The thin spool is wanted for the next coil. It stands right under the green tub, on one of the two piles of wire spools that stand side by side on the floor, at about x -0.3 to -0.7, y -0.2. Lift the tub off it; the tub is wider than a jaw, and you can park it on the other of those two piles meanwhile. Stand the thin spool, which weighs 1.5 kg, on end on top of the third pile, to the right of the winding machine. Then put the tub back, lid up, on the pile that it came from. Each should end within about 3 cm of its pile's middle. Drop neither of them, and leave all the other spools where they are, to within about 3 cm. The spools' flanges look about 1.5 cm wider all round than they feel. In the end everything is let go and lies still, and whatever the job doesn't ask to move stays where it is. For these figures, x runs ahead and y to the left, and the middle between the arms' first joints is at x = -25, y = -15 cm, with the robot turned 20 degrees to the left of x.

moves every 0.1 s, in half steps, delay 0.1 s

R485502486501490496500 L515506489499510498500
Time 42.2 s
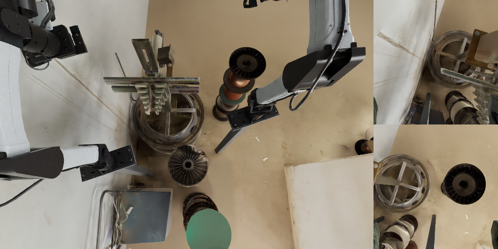C573 R556613389484589543595502532098 L413612340486588545595499532098

R470504473500480492500 L530512479495520497500
R452504452502468486500 L553520464493536494500
R446500438506460483500 L571520450494550492500
R439500426509450480500 L587524438495564488500
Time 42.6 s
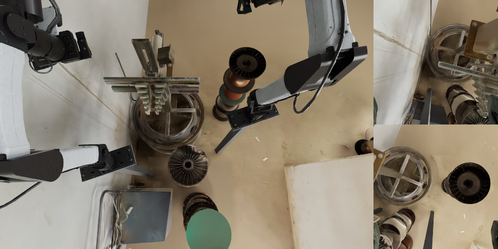C573 R551614386482590539591500541098 L415615339489590543596499527098

R438502420512442478500 L596528432493572486500
R439506418512438478500 L604532428494578484500
R443508419514436479500 L604534426492580481500
R447510420514436479500 L600534425493580480500
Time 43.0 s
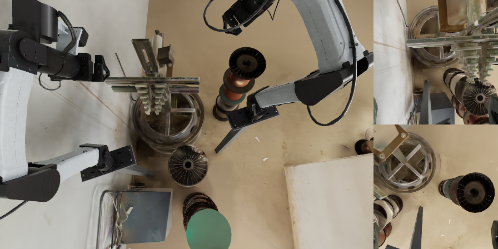C573 R536615370477591536568489572098 L431621327511592538599493490098

R452510421515436481500 L599534422493580478500
R457512420515438481500 L597536422493582478500
R459512419517438484500 L594538419493582478500
R464512418516438486500 L589538420492580475500
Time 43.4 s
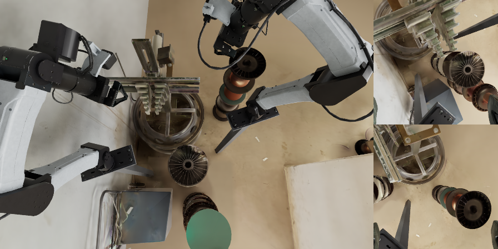C573 R525618355472591530533479592098 L445629315531592523587482454098

R467512421516438486500 L587538419492580475500
R469512420516436486500 L583540420491578473500
R472514416518436486500 L579542417491578473500
R475516415518436486500 L576546414491578473500
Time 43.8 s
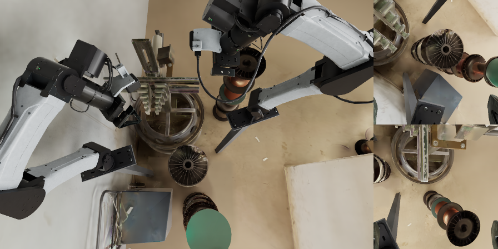C573 R518620339468592524493472596098 L457638303545589500560470426098

R477520413518438486500 L572550413489578472500
R480522412521438485500 L567560410488576474500
R482522411522438485500 L565566409488576474500
R488522410524438488500 L558574404492576477500
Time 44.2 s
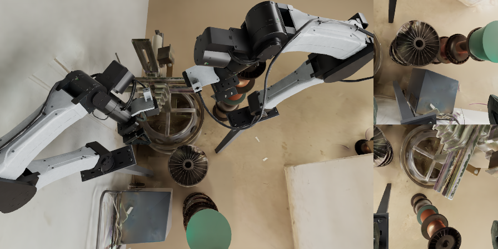C573 R513624322467592519454467583098 L468649290548584475523461411098

R491522407524438488500 L555580401493576480500
R496522404525438490500 L547584392499574481500
R499522402527438491500 L540584388503570482500
R504522400529438493500 L535576381509564482500
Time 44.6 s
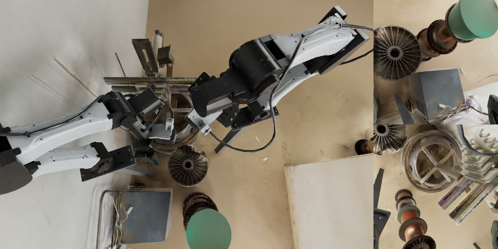C573 R512629304468593517424464555098 L478665275542580457481461410098

R506520398530438495500 L534568379513560481500
R509518393529438499500 L528562377519550482500
R512512391529438501500 L524562378522542485500
R515512386528438505500 L517564380524530486500
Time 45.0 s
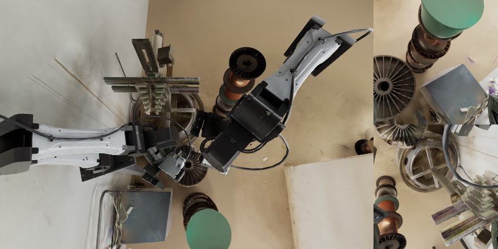C573 R515635288469593520409465521098 L486675257538578450446475420098

R520514385527438507500 L513568386526522486500
R526518383529438508500 L517562395521508485500
R527522379529438510500 L528556402515500481500
R532528376528438511500 L548550426505488483500
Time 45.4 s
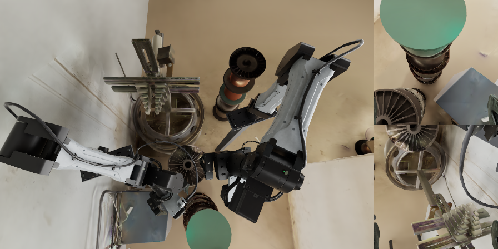C573 R522641266462589523409467476098 L492685231540577451426496433098

R536534377528438513500 L564550446495482486500
R541540376528438513500 L557558472493482494500
R543544375527438515500 L547560477493488496500
R545554375527438515500 L536550480495494497500
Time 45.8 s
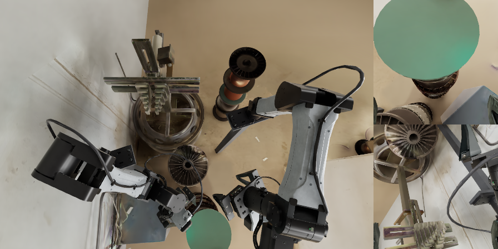C573 R529649248453585524422472445098 L499694223549573452429501429098

R547560376526438517500 L525542482
R547568382528438518500 L518520486
R547574384528436520500 L516502486
R547580390529436522500 L518490486498500493500
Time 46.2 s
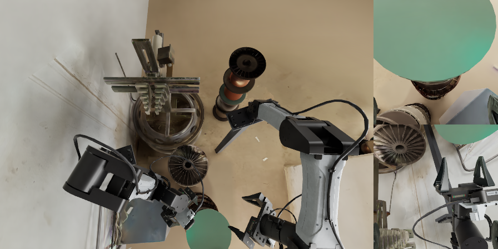C573 R541664227440578518450481416098 L502703222549573453431500427098

R546584394531436525500 L518488486498500493500
R540592403530440527500 L516490486497500495500
R533600412530442527500 L516490486
R515598434525454523500 L513492489
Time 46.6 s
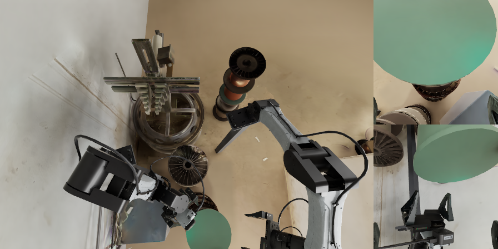C573 R550682210429570508481492402098 L503703221550572452431500427098

R502594451522464520500 L508494494
R490570468514476516500
R485554479507484512500
R487524486504490509500
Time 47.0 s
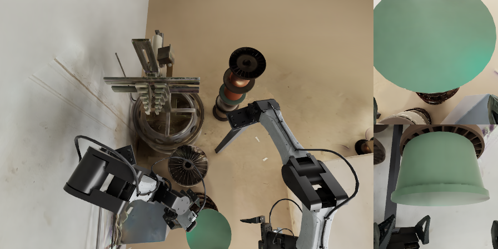C573 R551699205424565503497501400098 L504702220551571452432500427098

R489508495504494507500
R491506502504496507500
R493508502504496507500
R493508502504498507500
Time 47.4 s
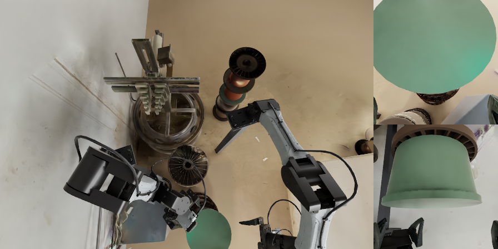C573 R551701202423564499501500400098 L504702220552571452432500427098

R493506502502498507500
R496506501
hold
hold
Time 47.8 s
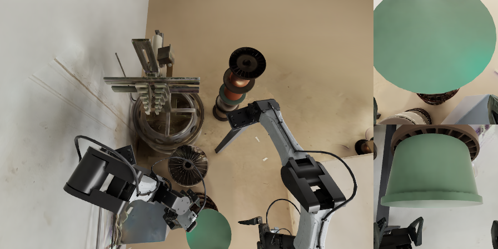C573 R550701202422562499502501400098 L504702220552571452432500427098

hold
hold
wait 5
R493516502 L501516502
R488530505 L503530505
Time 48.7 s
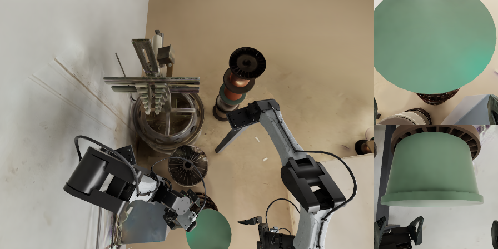C573 R550702203421561499502502400098 L504702220552571452432500427098

R483552508 L505556505503500503500
R477566510 L505570503
R464570509506502500500 L513572497507500506500
R459568508506502500500 L517570492508500508500
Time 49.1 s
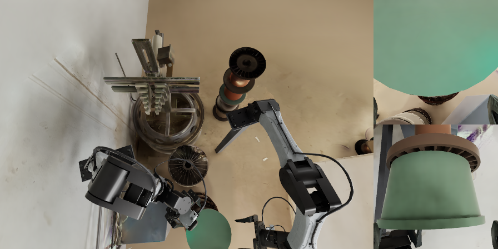C573 R549711203422562497503500400098 L505711220551572452432500427098

R453542504 L525544482509500506500
R451518504 L525524476510500509500
R461500500 L520508480509500506500
R471492499 L518500488
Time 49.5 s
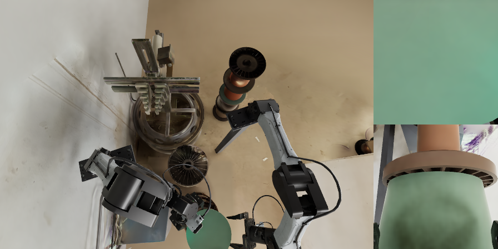C573 R542720204422562499502501400098 L509719217546577456431500428098

R480488497501500502500 L519494492
R484486500 L523488492500498494500
R474484504500502506500 L532478490497498489500
R465482507502504509500 L542470488496496484500
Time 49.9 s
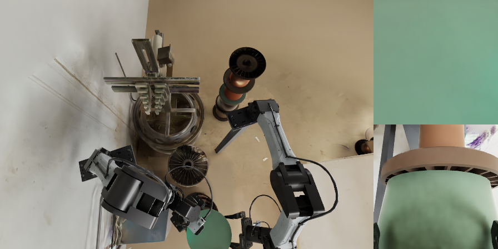C573 R540720204422562500503503400098 L509719216544579458431500428099

R453478513503508511500 L554458485495496480500
R444476518502510515500 L567448482492494475500
R438444507497512518500 L581414476490494468500
R432412499492512523500 L594382471485494461500
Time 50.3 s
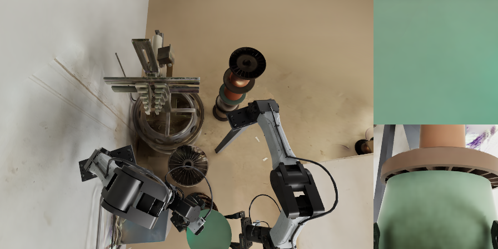C573 R540720205421561499504505400098 L509719216544579458431500428099

R430388498490512524500 L594360471485494461500
R428366498487514526500 L594340471484494459500
R426360514485514525500 L588336488482496458500
R421364535483514525500 L578344508482496458500
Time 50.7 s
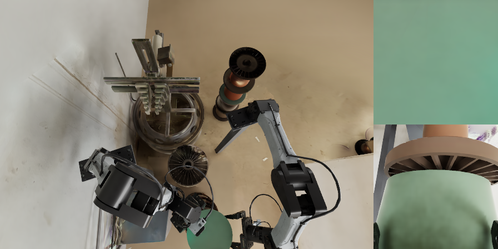C573 R540716205421561499506506400098 L510715216544579459431501427099

R410388569485518525500 L560368540485498461500
R401412594491520527500 L549390566486500465500
R395430615493520527500 L540408585490502468500
R393432623493520527500 L535416594490504466500
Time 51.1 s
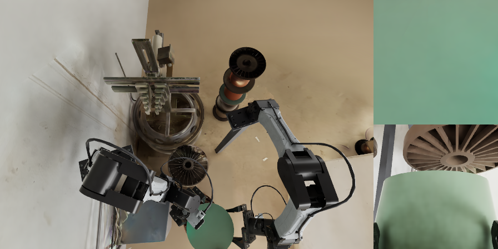C573 R539709214421561496508503400099 L509708225546578458431501427099

R396428630493520527500 L533418602491506464500
R398424630493520527500 L532420606491508464500
R400428631492520529500 L524436606492510469500
R401432633494522531500 L515454607493512471500
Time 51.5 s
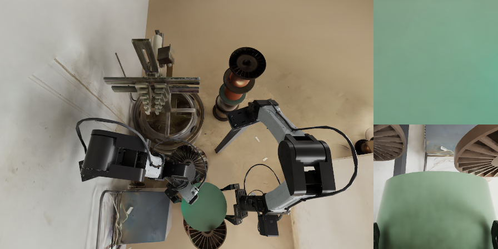C573 R533710234422563496508503400099 L503708245545578458432500427099

R403456640500522531500 L514466605492512469500
R408478646506522533500 L515474601490514466500
R415496635506522531500 L519494586490516468500
R421506622508522531500 L524512573488516468500
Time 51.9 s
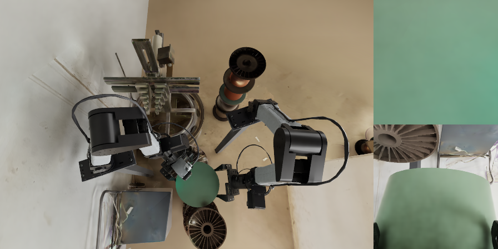C573 R528712251423563496507502400099 L497711263545579458433499426099

R434524601508520531500 L539522549488516466500
R445532585511520530500 L547524533487516463500
R450530565511520528500 L554518516487514463500
R453522552507520527500 L557514503484514465500
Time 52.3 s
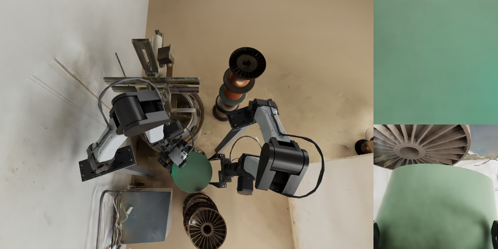C573 R523723264422562497505502400099 L492724276544580459432499426099

R453510539505520528500 L557502488482514466500
R454502533505520530500 L556494482480514466500
R453490529505520530500 L556482482480514466500
R454482527504520532500 L557476480480514466500
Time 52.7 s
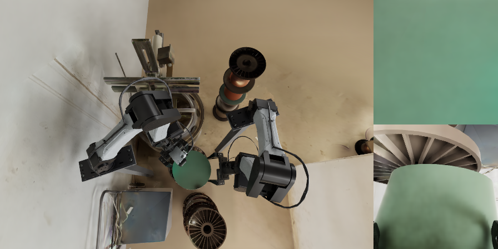C573 R523734267422563498506503400099 L492735279544580460432500426099

R456480528503520530500 L555472479482512466500
R458482526503518528500 L553474481483512469500
R460484525502518523500 L548476482484512473500
R464488526503516519500 L543480484486510476500
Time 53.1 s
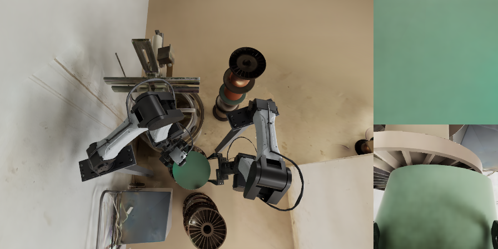C573 R523737267422563498506504400099 L492738279545580460432501427099

R473490518498514514500 L530488489488506484500
R481492509496512509500 L514494493492502492500
R494490500496510507500 L496494499498500499500
R504488491493510504500 L477496502504498507500
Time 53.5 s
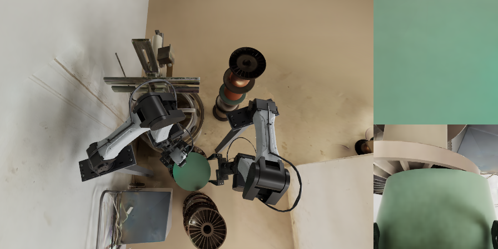C573 R523739266423564497507504400099 L492739278545578457431501428099

R512484485490510506500 L467494506509498513500
R519482474488508505500 L460490510512498516500
R512480468484506504500 L471486509510500511500
R503480457480506505500 L482486506505500503500
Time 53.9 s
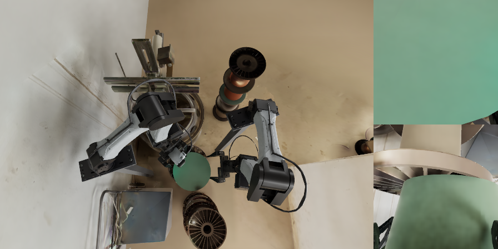C573 R526740270423564503505510401099 L489740279540583461432499427099

R497480458481506503500 L489488503
R496480460482504504500 L490486499
R496480462483504502500 L490486497
R497482462485502502500 L490486497
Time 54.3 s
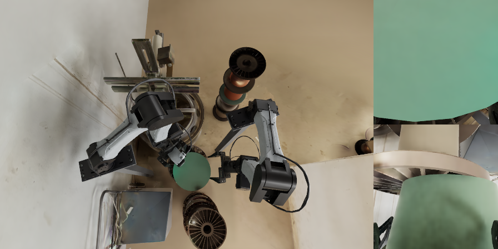C573 R526740269422563502503508400099 L488740280539584463432500427099

R498486468487502501500 L494488498
R499492481494502500500 L498492499
R500496494 L498496499
L499498498
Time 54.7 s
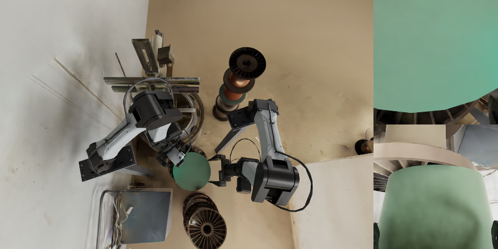C573 R526738265422562500502502400099 L488738280540584463431501428099

L499498496
L501498496
hold
hold
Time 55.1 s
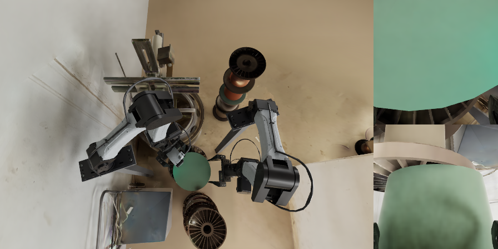C573 R526737265422562500502502400099 L488738280540584463431500428099

hold
hold
hold
R514504495 L499498502502500501500
R527508493 L501496504
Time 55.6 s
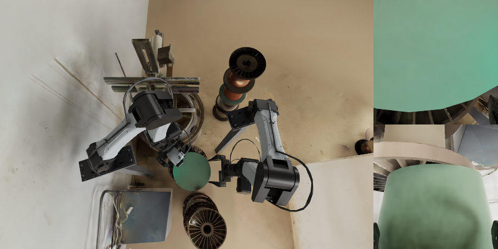C573 R526738265422562500502503400099 L488738279540584462431500428099

R541514476 L500494506503500503500
R546518467494504500500 L500492508505498505500
R553528441491506504500 L501488513507498504500
R556538428490506508500 L500486516509498506500
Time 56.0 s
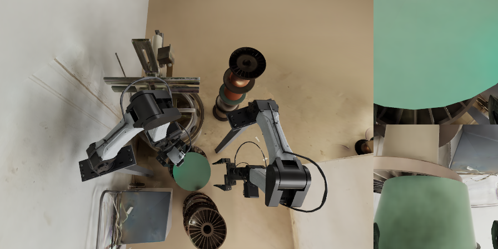C573 R533739260422563500505506400099 L488736280539584462431499428099

R552550410489504512500 L497486518509498506500
R547558409490502514500 L499484518509498504500
R534558408492500516500 L498482516509498504500
R529558406494496517500 L496482515509498506500
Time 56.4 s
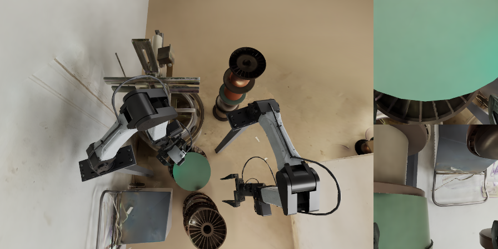C573 R542744243419559498505504400099 L488733281538585464431500427099

R516556409495494517500 L496480515509498504500
R507556411498492516500 L496480514507498504500
R490554419502492517500 L496478514507498504500
R478554426506490518500 L496476514507498504500
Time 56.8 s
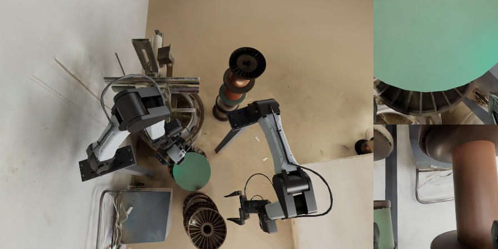C573 R548751220415552491508496400099 L488728281536586465432499427099

R465550443512490518500 L495476511508498502500
R453546459516492517500 L495478511508498502500
R443538479519496515500 L494484509505498503500
R442536491517496513500 L494488509
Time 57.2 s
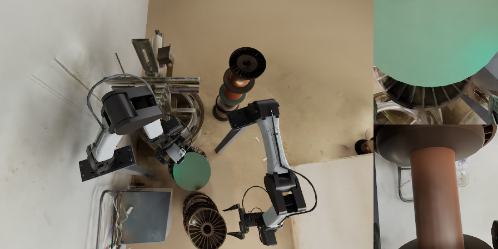C573 R545755205413546485513493401099 L487723282536587466432500427099

R459532508518496511500 L496496509
R474532520519498507500 L496502509
R485532527515498506500 L496506509
R487532528512500503500 L494506509
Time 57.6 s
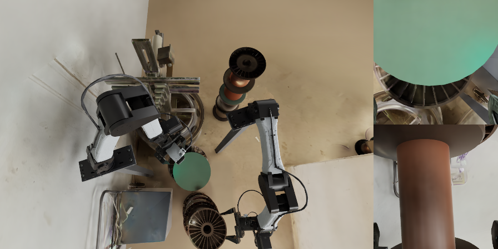C573 R541756201411544485514496401099 L488721282536587466432500427099

R486532529512500503500 L494506509
R486532529512500503500 L496506509
R487528526510500503500 L497506505
R490518516 L497504503
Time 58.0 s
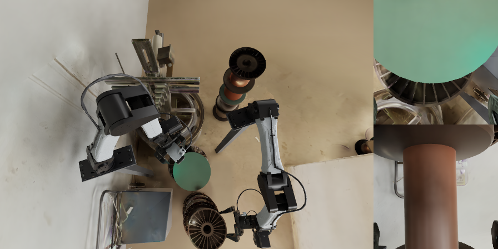C573 R541757203411543486515500401099 L487721283536587467432500427099

R495504505 L498504501
hold
hold
hold
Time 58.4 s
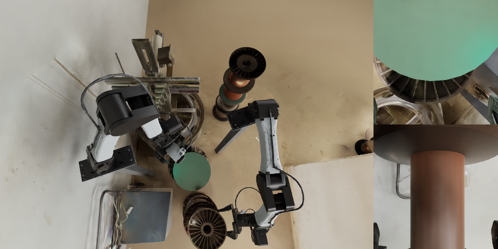C573 R539760205411543488515502401099 L487722283535588468432500426099

R489504495500502500500
R476508490500506500500
R460510487500506500500
R449512491500506500500
R446510494
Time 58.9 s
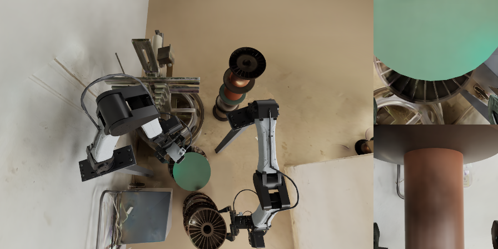C573 R535760203410543490512501401099 L487722283535588468432500426099

R448508493504502499500
R450504493
R452504494
R462506496507496498500
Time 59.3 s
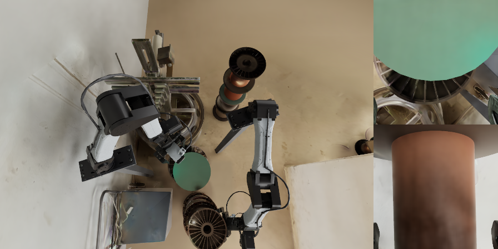C573 R525761202410542491509499400099 L487722283535588468432500426099

R472510505511496497500
R486510505509496496500
R494508500505496495500
R498508501505496495500
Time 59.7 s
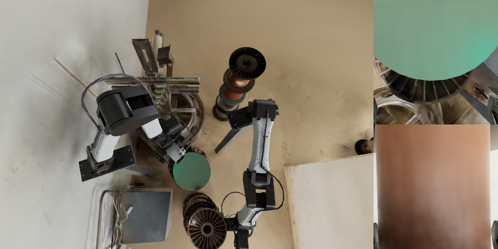C573 R520761201409541492509501400099 L487722283535588468432500426099

R499508502505496495500
R500506500503498495460
R502504499502498494460
R502504499502498494460
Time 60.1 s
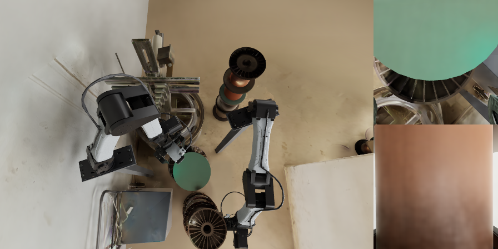C573 R519761202409541491510501401078 L487722283535588468432500426099

R502504501503498497460
R504504501503498497460
R502504501503498495460
R495476495498502506490
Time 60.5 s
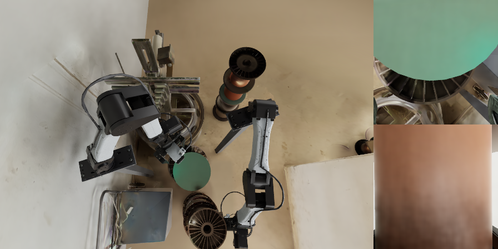C573 R519761201409541491510501401077 L487722283535588468432500426099

R488446489494506515490
R485412479490510522490
R479380470484512529490
R482378464485510525490
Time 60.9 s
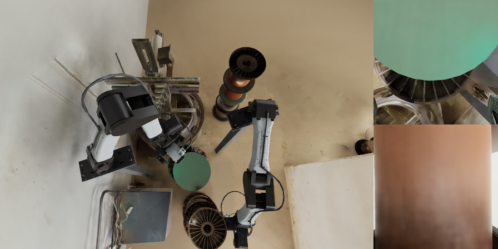C573 R520761202410542491510501401077 L487722283535588468432500426099

R483374461487508519490
R485380461489506518490
R485386461489506518490
R485390461491506518490
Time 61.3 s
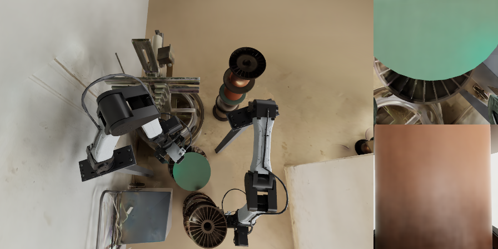C573 R521761205412546492511503401077 L487722283535588468432500426099

R483390454489506520490
R483392456488506522490
R482396460490506522490
R482398464490506522490
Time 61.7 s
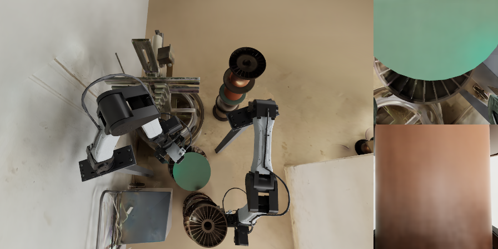C573 R521760206413549492512505401077 L487722283535588468432500426099

R482400466492506523490
R480400464491506525490
R480400460489506526490
R480400460489506526490
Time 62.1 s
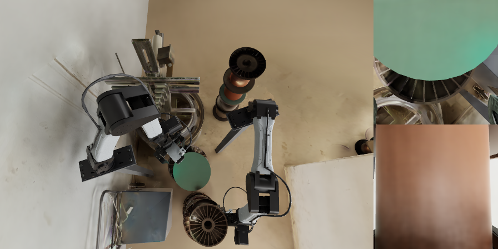C573 R522760207414550492512505401077 L487722283535588468432500426099

R478400457491506527490
R478400457491506527490
R478400457491506527490
R478402457489506526490
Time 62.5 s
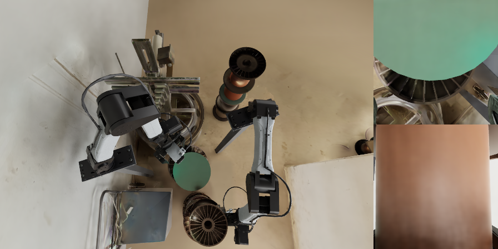C573 R522760208414551492512505401077 L487722283535588468432500426099

R478404459487506528490
R479408461485508527490
R479412463483510526490
R478416465481512526490
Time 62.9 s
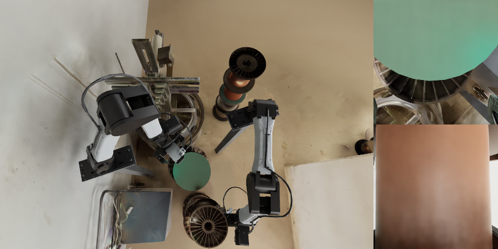C573 R522759207415551493515510402077 L487722283535588468432500426099

R478426472483512526490
R482442483487510526490
R485462494491508520490
R489476501494506515490
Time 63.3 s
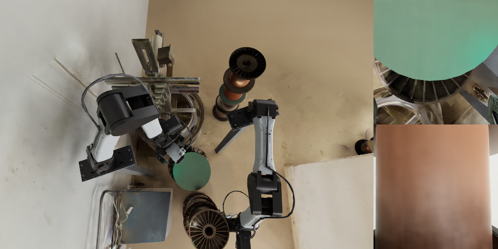C573 R520752203412547491513505401077 L487722283535588468432500426099

R493486504497506510490
R495490503500504508490
R495488503500504508490
R495490503500504508490
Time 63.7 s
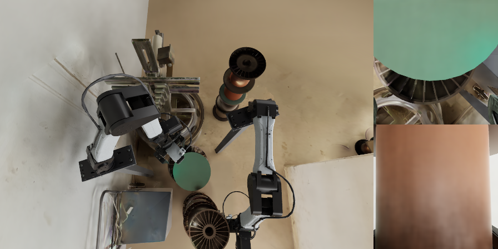C573 R520750202411544492511503401077 L487722283535588468432500426099

R494492507502502509490
R496494507502502509490
R496494509502502509490
R495496511504502509490
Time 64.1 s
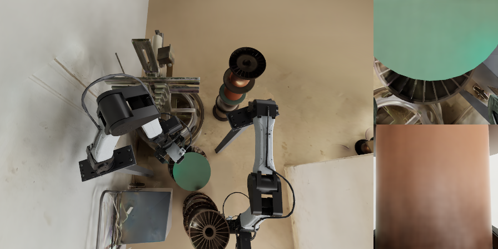C573 R520749201411544491511502401077 L487722283535588468432500426099

R495496511504502509490
R495496511504502507490
R496496514504502507490
R496496514504502507490
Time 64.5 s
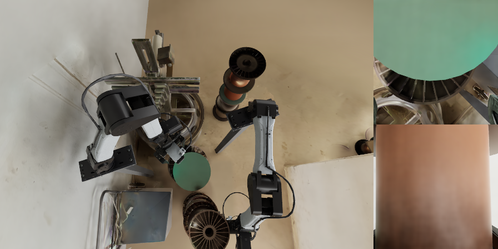C573 R520749201410543491511501401077 L487722283535588468432500426099

R500476516505504505490
R503458519505504503490
R507426520503504503490
R510396509495506503490
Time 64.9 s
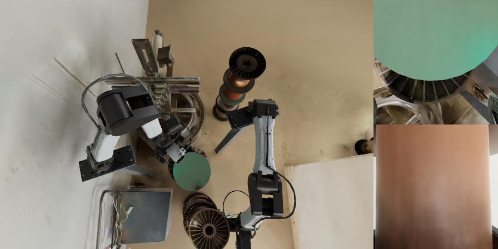C573 R520749205411544494511507401077 L487722283535588468432500426099

R508364502491508504490
R508344500484510504490
R511332515486510505490
R510330532488512505490
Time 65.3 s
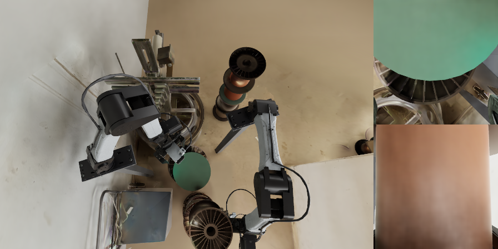C573 R520735207411546497508509401077 L487722283535588468432500426099

R510336550490512506490
R507344562490512508490
R504352573492512508490
R500354581496512509490
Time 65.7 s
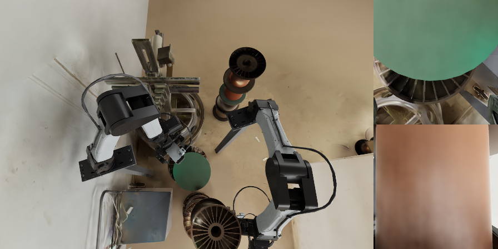C573 R522705214412547500503505400077 L487722283535588468432500426099

R498358588496512509490
R497360592496512509490
R493366599495512511490
R491374605495512511490
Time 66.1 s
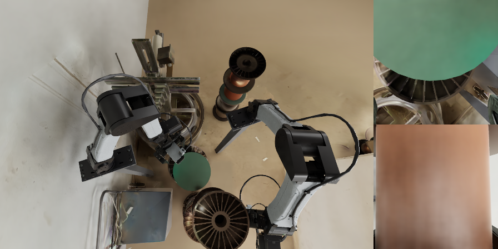C573 R523680226412547503499504400077 L487722283535588468432500426099

R489384613499512512490
R486388618501512511490
R482396624503512511490
R480400625503514511490
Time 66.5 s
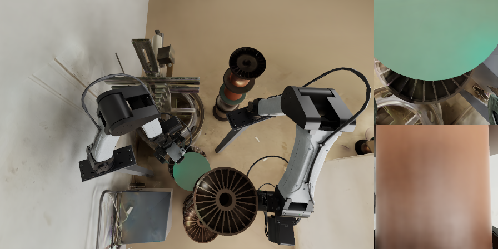C573 R523659243412547505495501400077 L487722283535588468432500426099

R481406627506514510490
R481414627506514510490
R480422631508514510490
R480430633510516509490
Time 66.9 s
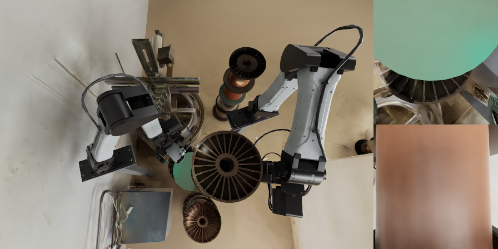C573 R521640264412547509488497401077 L487722283535588468432500426099

R479438637514520508490
R477446637519524507490
R477456637521530506490
R477462637524536504490
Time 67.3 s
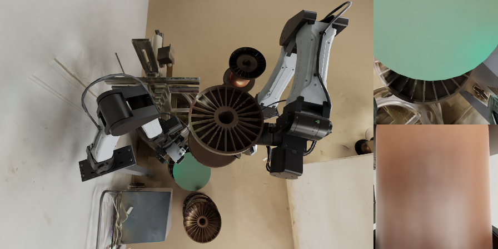C573 R519626289414547518476493403077 L487722283535588468432500426099

R479470629524542502490
R479472621525546500490
R482476609526550496490
R484474599526552494490
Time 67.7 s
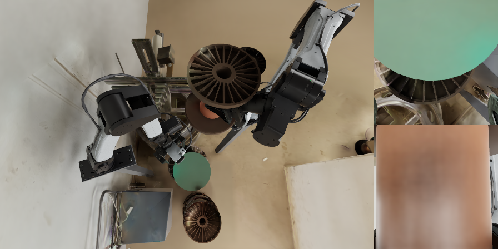C573 R517621314421546540451492413077 L487722283535588468432500426099

R489474590524552494490
R488468584520552495490
R491470582518552494490
R493472583519552492490
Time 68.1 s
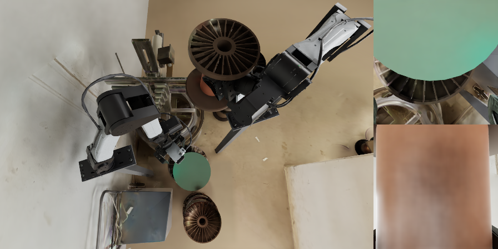C573 R519619330436546561429495430077 L487722283535588468432500426099

R496478580517552490490
R496480578518552488490
R499484576516554488490
R501486577514554487490
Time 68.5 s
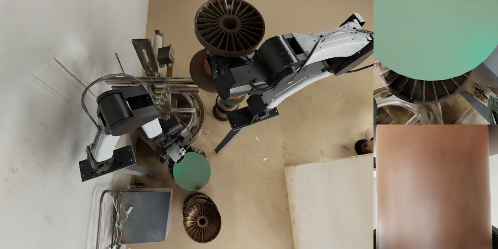C573 R523616346459545579411495456077 L487722283535588468432500426099

R506490578513554489490
R508492579511554488490
R514498580510554486490
R516502583510556486490
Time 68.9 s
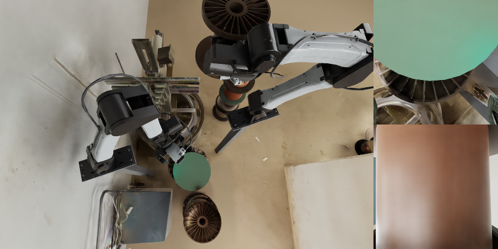C573 R530617361490545589401496490077 L487722283535588468432500426099

R520508582508554486490
R526512583508556486490
R530518584505556487490
R533526587505556487490
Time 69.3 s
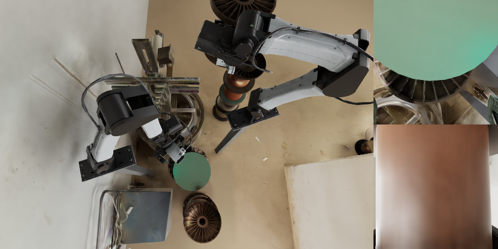C573 R536619371515545588402498518077 L487722283535588468432500426099

R537534588505556489490
R543542588505556487490
R551558588502556486490
R557568589502556486490
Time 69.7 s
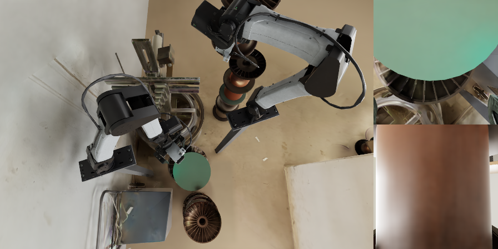C573 R545624384542545579412498548077 L487722283535588468432500426099

R564586587500554485490
R571598583498554483490
R577612576496552482490
R584624567492550481490
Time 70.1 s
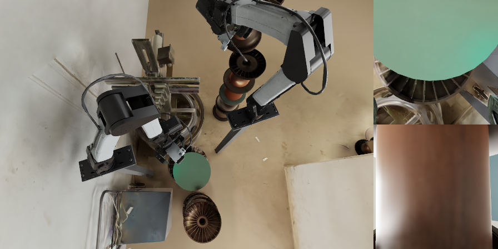C573 R557637400566545560434496575077 L487722283535588468432500426099

R588632560492546483490
R590636552492544483490
R590640544492540483490
R587644537490538483490
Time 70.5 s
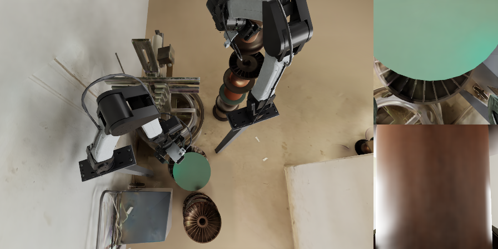C573 R569654410578545543453496588077 L487722283535588468432500426099

R577638528491532485490
R568632524493526486490
R553618518495520486490
R545610512495516486490
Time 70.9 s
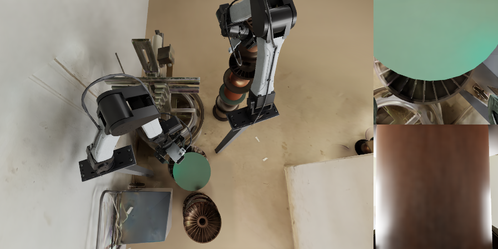C573 R583679415586545526472499596077 L487722283535588468432500426099

R533598500493510486490
R529592493491508485490
R522576487489506485490
R521566485489504485490
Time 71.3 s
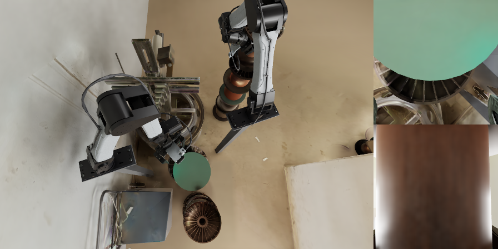C573 R586691418586545523476497597077 L487722283535588468432500426099

R519546484491504485490
R517532484491504485490
R517524482489504485490
R517524482489504485490
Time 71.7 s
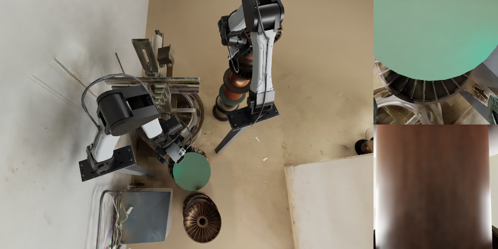C573 R586697418587545522477497597077 L487722283535588468432500426099

R518524480489504485490
R518526480489504485490
R518522480491504485490
R514512485493502488490
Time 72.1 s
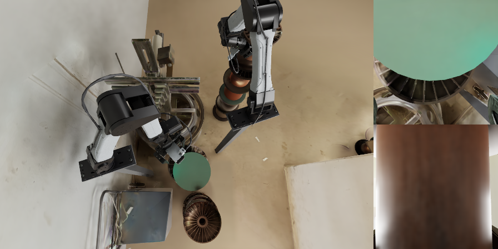C573 R587699417587544521478499597077 L487722283535588468432500426099

R510498492497500489490
R506486500501500490490
R506484500501500490490
R506484500503500490490
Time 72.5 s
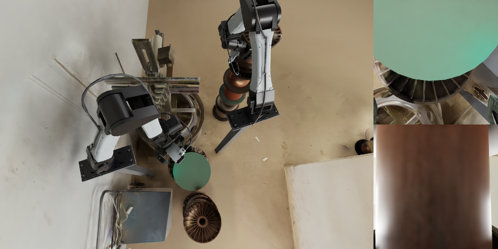C573 R588701416588544519478502598077 L487722283535588468432500426099

R506486502503498490490
R506486502503498490490
R506486500501498490490
R507486498499498489490
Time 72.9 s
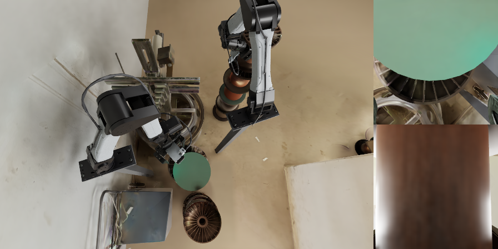C573 R588701416588544519479501598077 L487722283535588468432500426099

R507486498499500489490
R507486498499500489490
R506486500501500490490
R505492503501498490490
R505500505501500490490
R507508506501500490490
R506514508503500490490
R506514510503500490490
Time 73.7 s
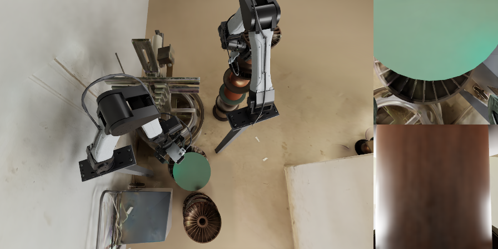C573 R588702416588544518478503598077 L487722283535588468432500426099

R506508510503500490490
R505502512503500490490
R505500512504500491490
R499524502498500499490
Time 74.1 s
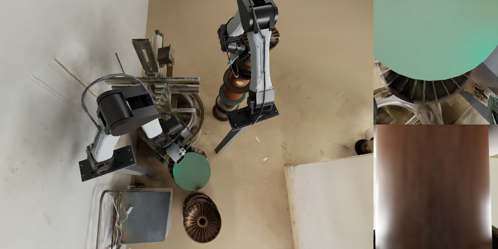C573 R588706416588544518478503598077 L487722283535588468432500426099

R496550491491500510490
R492568475485502517522
R489582464480502522522
R483582462479502524518
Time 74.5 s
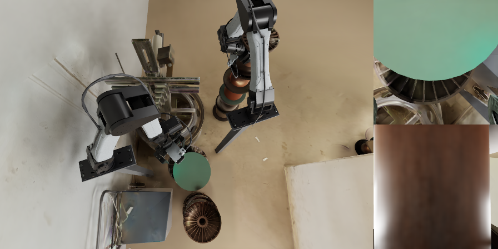C573 R588707416589542519478502598088 L487722283535588468432500426099

R476600450473502530500
R458598446473504530500
R443594440475506531500
R427582446485508527500
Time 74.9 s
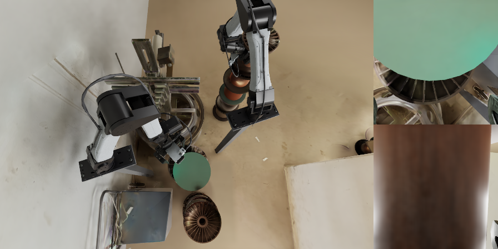C573 R588706416590540518478506597098 L487722283535588468432500426099

R418572452491510525500
R425562462498510522500
R436556467503512521500
R457556468501512521500
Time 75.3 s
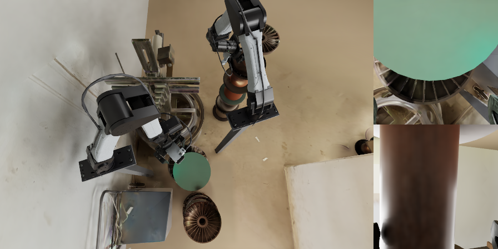C573 R577701417591536522474504597098 L487722283535588468432500426099

R469560467499512520500
R483574456488512522500
R488584451484512523500
R491590448479514525500
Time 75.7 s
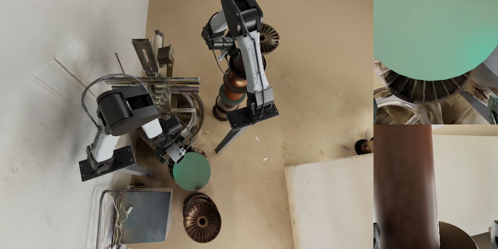C573 R573697420591531527473495596098 L487722283535588468432500426099

R491592446477514525500
R491594446474514526500
R491596446474512526500
R493590449474512526500
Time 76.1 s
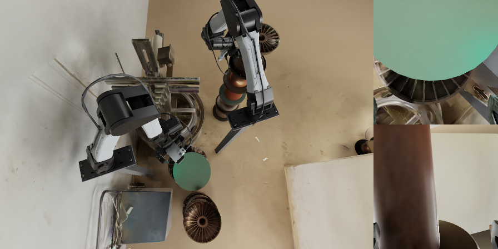C573 R573698420591530527473495596098 L487722283535588468432500426099

R493574455478512527500
R494560461483512526500
R494548467486512523500
R493540473489510520500
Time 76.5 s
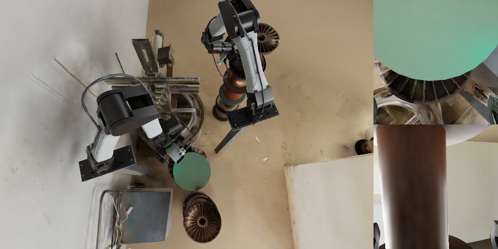C573 R573703416591535524475499597098 L487722283535588468432500426099

R493532480490508516500
R494522484493506513500
R497514489494504509500
R498508491495502505500
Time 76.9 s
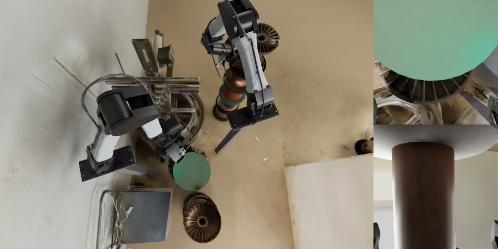C573 R572707415589540520478500598098 L487722283535588468432500426099

R499504496
hold
hold
hold
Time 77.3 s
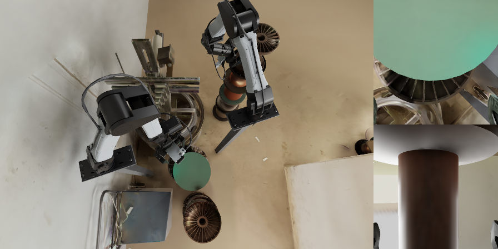C573 R572708413588543518479501598098 L487722283535588468432500426099

hold
R480488491499496502500
R458476481501492502500
R432446474505488512500
R419412479513490522500
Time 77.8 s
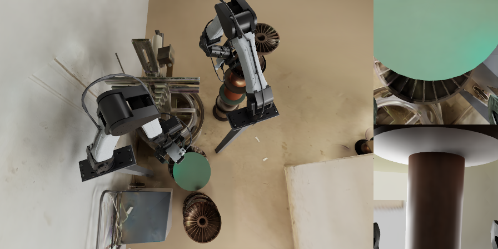C573 R568708409588542519475507597098 L487722283535588468432500426099

R416368488520492536500
R415344494523494545500
R423336486522492551500
R427338479521490553500
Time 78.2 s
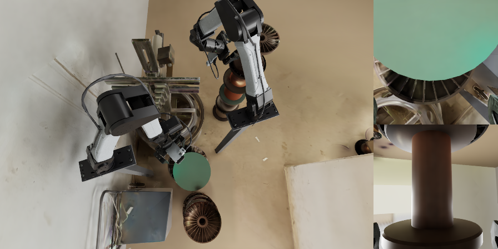C573 R555688406580553528468497595098 L487722283535588468432500426099

R432342466518484550500
R434344460518478548500
R432352443517470544500
R434358429516462541500
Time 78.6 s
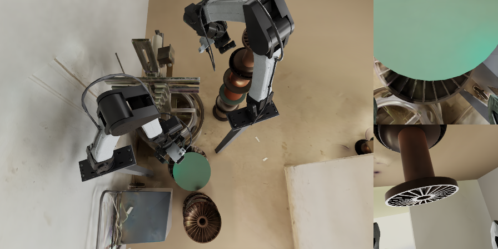C573 R544661401561567543462478590098 L487722283535588468432500426099

R431382410512452532500
R430400397510444525500
R434432388507438514500
R439452385506434508500
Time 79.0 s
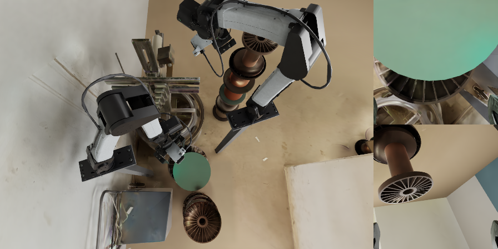C573 R531642385534571561442464574098 L487722283535588468432500426099

R449474387506434502500
R454484391504434499500
R462496393505434495500
R463502395507434496500
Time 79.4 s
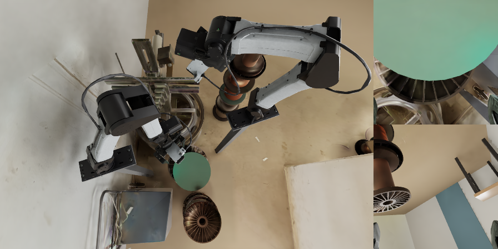C573 R521639367510571570420464549098 L487722283535588468432500426099

R469510397510434494500
R473514398510436494500
R479518397511436497500
R482522396511436499500
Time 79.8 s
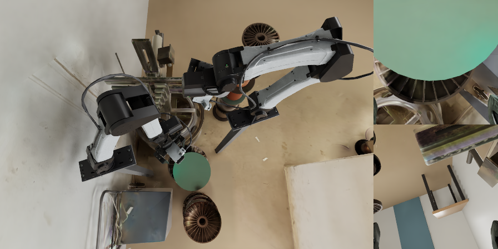C573 R515643346486570570406469511098 L487722283535588468432500426099

R482526394508436500500
R483528390508436500500
R489534385508436500500
R492542382508436500500
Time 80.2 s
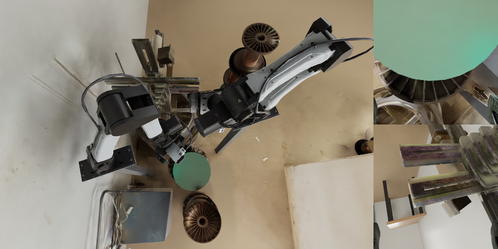C573 R512650324459568560409474468098 L487722283535588468432500426099

R500552380510436501500
R509556378513436499500
R519566379515438500500
R523572380514440502500
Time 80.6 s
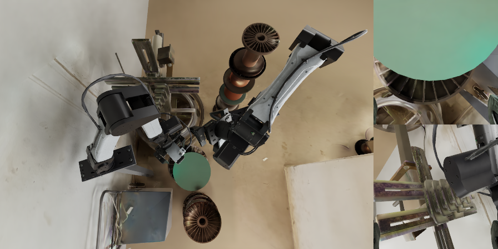C573 R512661301439567543428477434098 L487722283535588468432500426099

R533584389516442502500
R537590396518442503500
R546600411522444502500
R549606422524444502500
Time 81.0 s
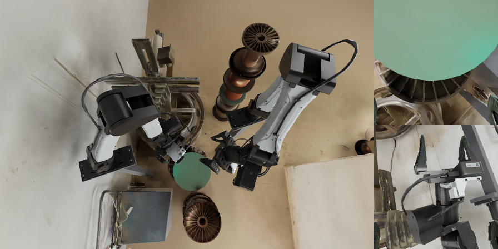C573 R519678280428565523456483412098 L487722283535588468432500426099

R553612439526446505500
R556614451526446505500
R547614469524452504500
R541610478521456506500
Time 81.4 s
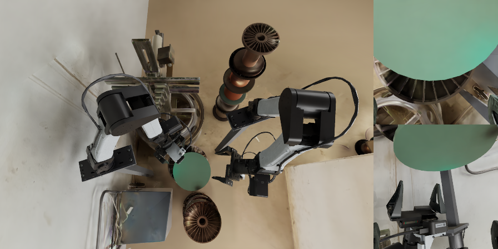C573 R529700268423564506485491401098 L487722283535588468432500426099

R523596492519468505500
R511582499517476505500
R496560499511486505500
R492546498507490506500
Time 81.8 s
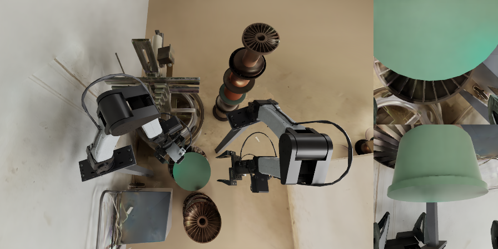C573 R533718267423564498502500400098 L487722283535588468432500426099

R492522490503494505500
R492504483
R493492478495498505500
R493492480495500505500
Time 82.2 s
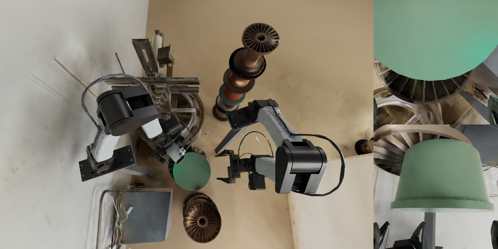C573 R533723269423564499505504400098 L487722283535588468432500426099

R492492481495500505500
R492492481495500505500
R496492484
R497494489
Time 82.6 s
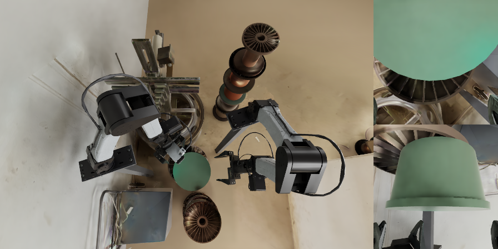C573 R533723267422563497506503400098 L487722283535588468432500426099

R498496493
R499498496
R501498496
hold
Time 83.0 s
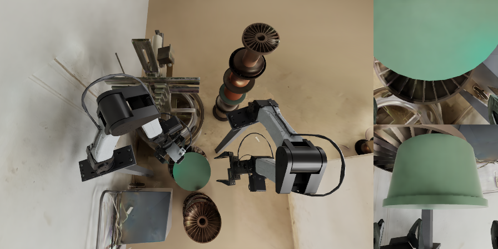C573 R533723266421562497506503400098 L487722283535588468432500426099

hold
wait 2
R496512499 L506514502
R492526500 L512528503499502498500
R486552505 L516552500497502497500
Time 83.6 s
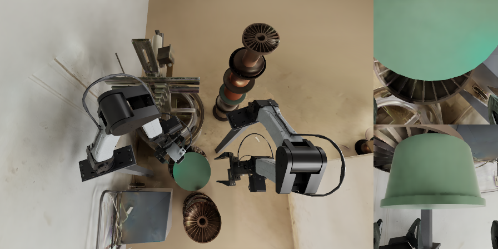C573 R533723265421562495506500400098 L487723283534588468432499426099

R481570518509500498500 L519566497495502495500
R474574520511500499500 L520572489490504491500
R469572517511498499500 L518570480485506486500
R463552515511498497500 L523544469482508483500
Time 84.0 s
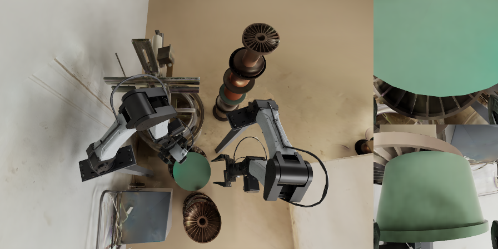C573 R529733264421561494505497400098 L490735283537586466432500427099

R462532519513496497500 L527520461480510482500
R473518516514496495500 L525500467484510483500
R486516515514494495500 L522496473487508486500
R492512514511496497500 L520492480491506487500
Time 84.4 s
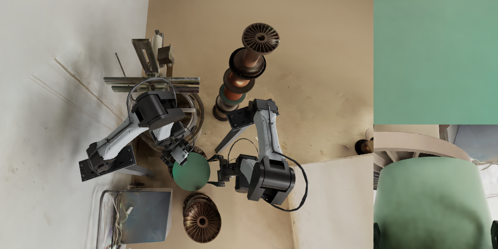C573 R524736264421561495504498400098 L492740280541581459430499428099

R492508516508500500500 L526488486493506486500
R489504520508502502500 L534480488494508484500
R483500525509506506500 L543476486493508480500
R479494532510508511500 L555468487492510475500
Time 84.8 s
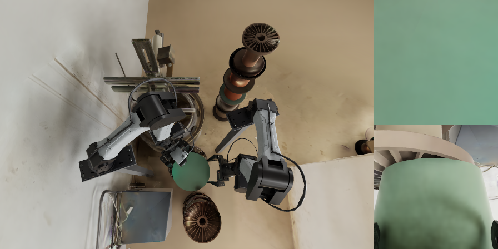C573 R523737265421561496506500400098 L492740279541580457430498429099

R476490537511510515500 L563462490491510471500
R470466529508512519500 L578436494491510464500
R463442521504514524500 L592412495490512458500
R462422517502514525500 L593392491488510458500
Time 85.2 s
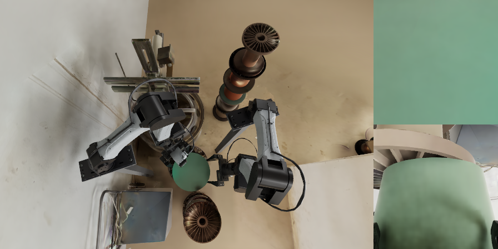C573 R523737265421561496506501400098 L492740278542580456428499430099

R460404512499514527500 L592374487488510458500
R465404493499514529500 L597372468488506458500
R468410473501514529500 L602380448490504460500
R474436456503512530500 L602406417488500466500
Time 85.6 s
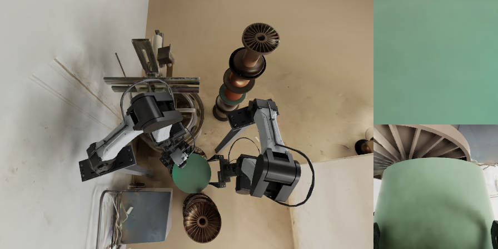C573 R524730263422563496508503400098 L493733275542579455427500432099

R475454444502512532500 L598426393485498471500
R474460427498512531500 L603432376485494471500
R474460417496512532500 L609432369485490471500
R472462410494514530500 L610436363484486473500
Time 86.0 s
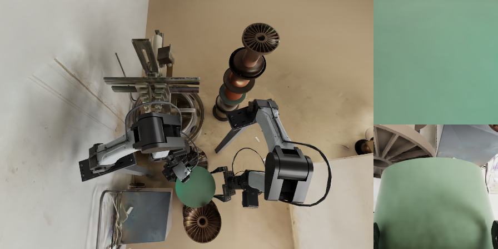C573 R528728247422563494513506401099 L498730259544579456426503432099

R469468413496514530500 L612438364486480474500
R465482419496516530500 L612448370488474476500
R465496421499514529500 L620458372488470476500
R465520429499514529500 L625478380488468474500
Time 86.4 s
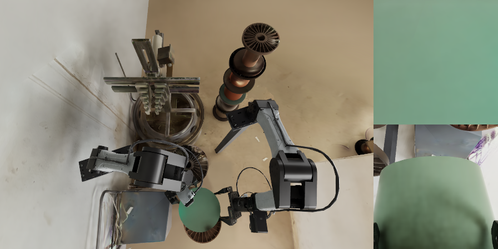C573 R532727224422562490515503401099 L502729236544577455427502432099

R459536434499516529500 L625494384487466472500
R454560455499516527500 L622514404487468472500
R447574472499516527500 L620526420489468472500
R441580497501518527500 L614530443489470470500
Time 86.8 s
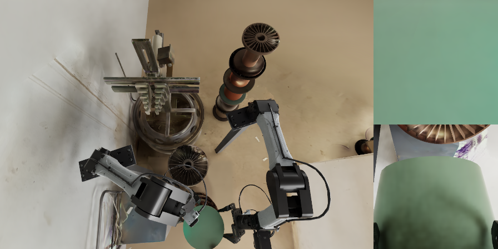C573 R536735208422561487518502402099 L506738219545577455428501430099

R437580512503520528500 L614526458490470468500
R434568524501520527500 L611514469488472468500
R433558528499520527500 L613504472488474468500
R432542532499520527500 L614488474488476466500
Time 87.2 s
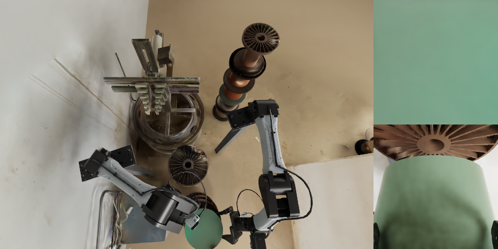C573 R537754203422561487519504402099 L507757213545578457431500428099

R429532533497520526500 L616476477488476466500
R429518535497520526500 L614462476488478466500
R429510535497520526500 L616454477488478466500
R432514540500520525500 L611452479488478466500
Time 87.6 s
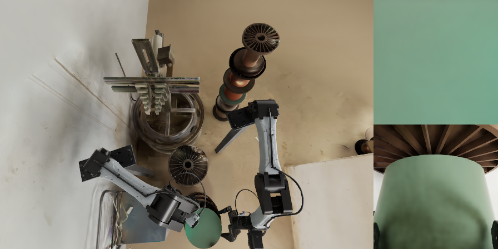C573 R538763203422561487519503402099 L507765213545578457431500428099

R433520544502520523500 L608456483490478468500
R438522548503518519500 L598460488491478471500
R444524549504518516500 L589464490493478473500
R465526538502512507500 L566474494495482480500
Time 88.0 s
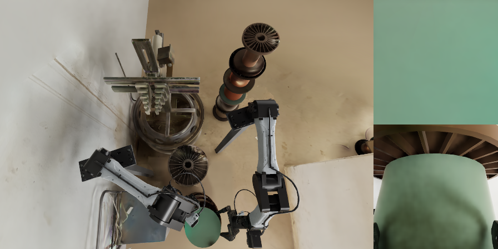C573 R537766203421560487519504402099 L507769213545579457431500427099

R485528525498508499500 L542488499497486489500
R504526518499506496500 L517496505500488494500
R524526510498502491500 L493502513501490496500
R534522505498502491500 L483498516503492497500
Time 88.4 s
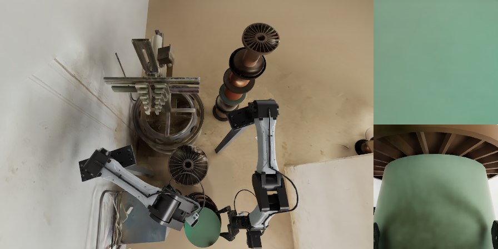C573 R537766202421560488518503402099 L506770213545579457432498426099

R538520504500502494500 L474496520503492497500
R532522504498502493500 L477500517504492499500
R520526509497502495500 L484502512504494499500
R508528517 L489502512506496500500
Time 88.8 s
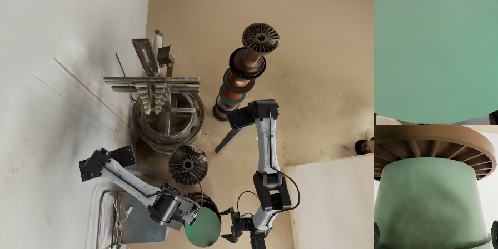C573 R541765200421560487517502402099 L505769214547577457434498424099

R505528520 L491502510506496500500
R503526519 L491502510504496499500
R503524519 L492502508505498497500
R502522517 L494502507
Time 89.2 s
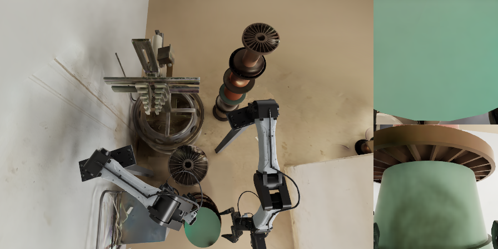C573 R541766201421561488517501401099 L505769214548577458435499424099

R501514511 L495502505
R503506505 L497504505
L497502503
hold
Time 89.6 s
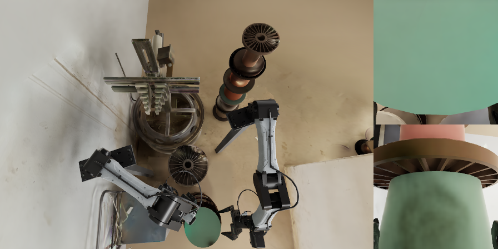C573 R542769203422562489516502401099 L504769215549577460436501423099

hold
hold
R508488500 L492492506
R516478502 L486480513
R526458505 L481462516
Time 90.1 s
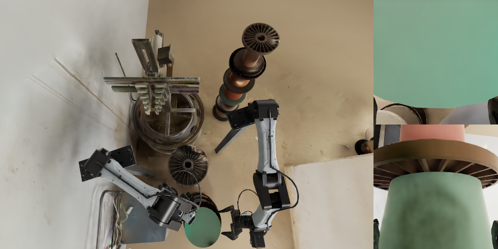C573 R542769203422562489516502401099 L504769215549577460436501423099

R533430494 L490440514
R534396472490500499500 L509412506497500495500
R531378461486502498500 L523394498494500490500
R526382465486502498500 L526396494493500488500
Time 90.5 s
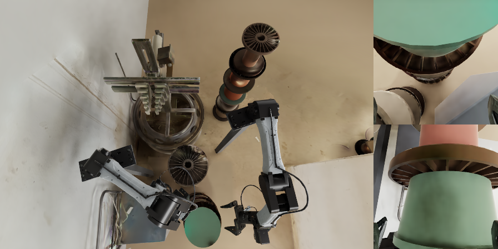C573 R546764209422562492517508402099 L495763221545581462436500423099

R518398478488502499500 L521410497494500490500
R514420487492500500500 L516428500496500493500
R510434492494500498500 L519436499496500493500
R507448487494500498500 L522452495496500493500
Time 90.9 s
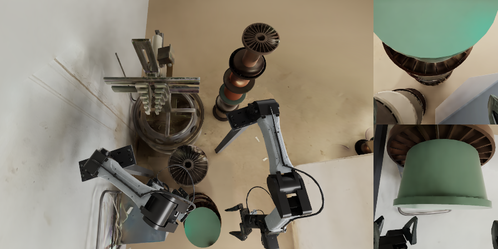C573 R549753207422562490516505401099 L494752221546580462436501423099

R505456483492500500500 L526464494496500493500
R505464481492500500500 L527472493496500493500
R505466481494500500500 L525474492495500495500
R505466481494500500500 L525474492495500495500
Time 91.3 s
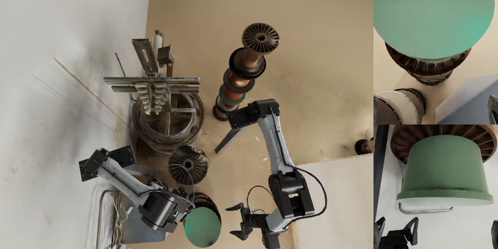C573 R549750208422562491516505401099 L494750222547580462436501423099

R506466479492500500500 L525474492495500495500
R503468480494500500500 L520480493497500495500
R502478486 L507490496
R499492496
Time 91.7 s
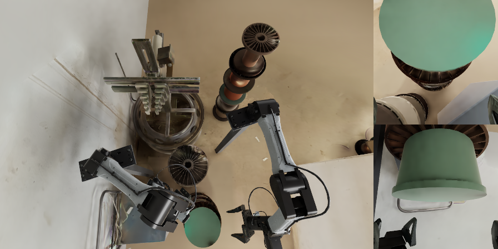C573 R550747205423562489516502401099 L497747221549578461436502423099

R499500504
R499502504
hold
hold
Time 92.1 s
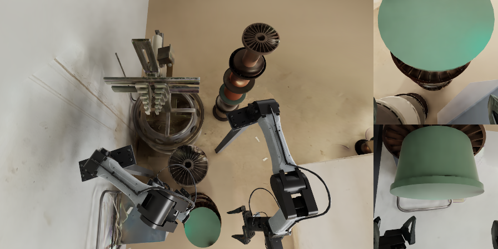C573 R550746205423562489516502401099 L497746221549578461436501423099

hold
hold
hold
hold
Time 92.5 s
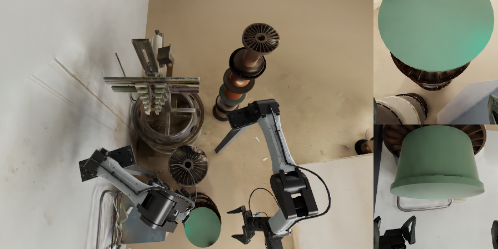C573 R550746205422562489516502401099 L497746221549578460436501423099

hold
hold
hold
hold
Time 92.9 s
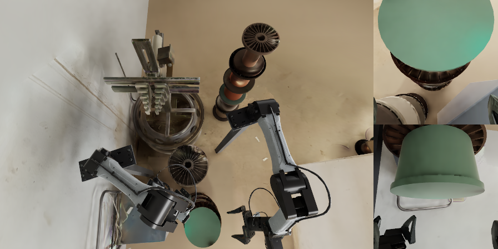C573 R550746205422562489516502401099 L497746221549578460436501423099

hold
hold
hold
hold
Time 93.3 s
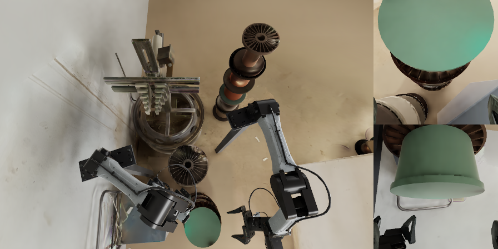C573 R550746205422562489516502401099 L497746221549578460436501423099

done
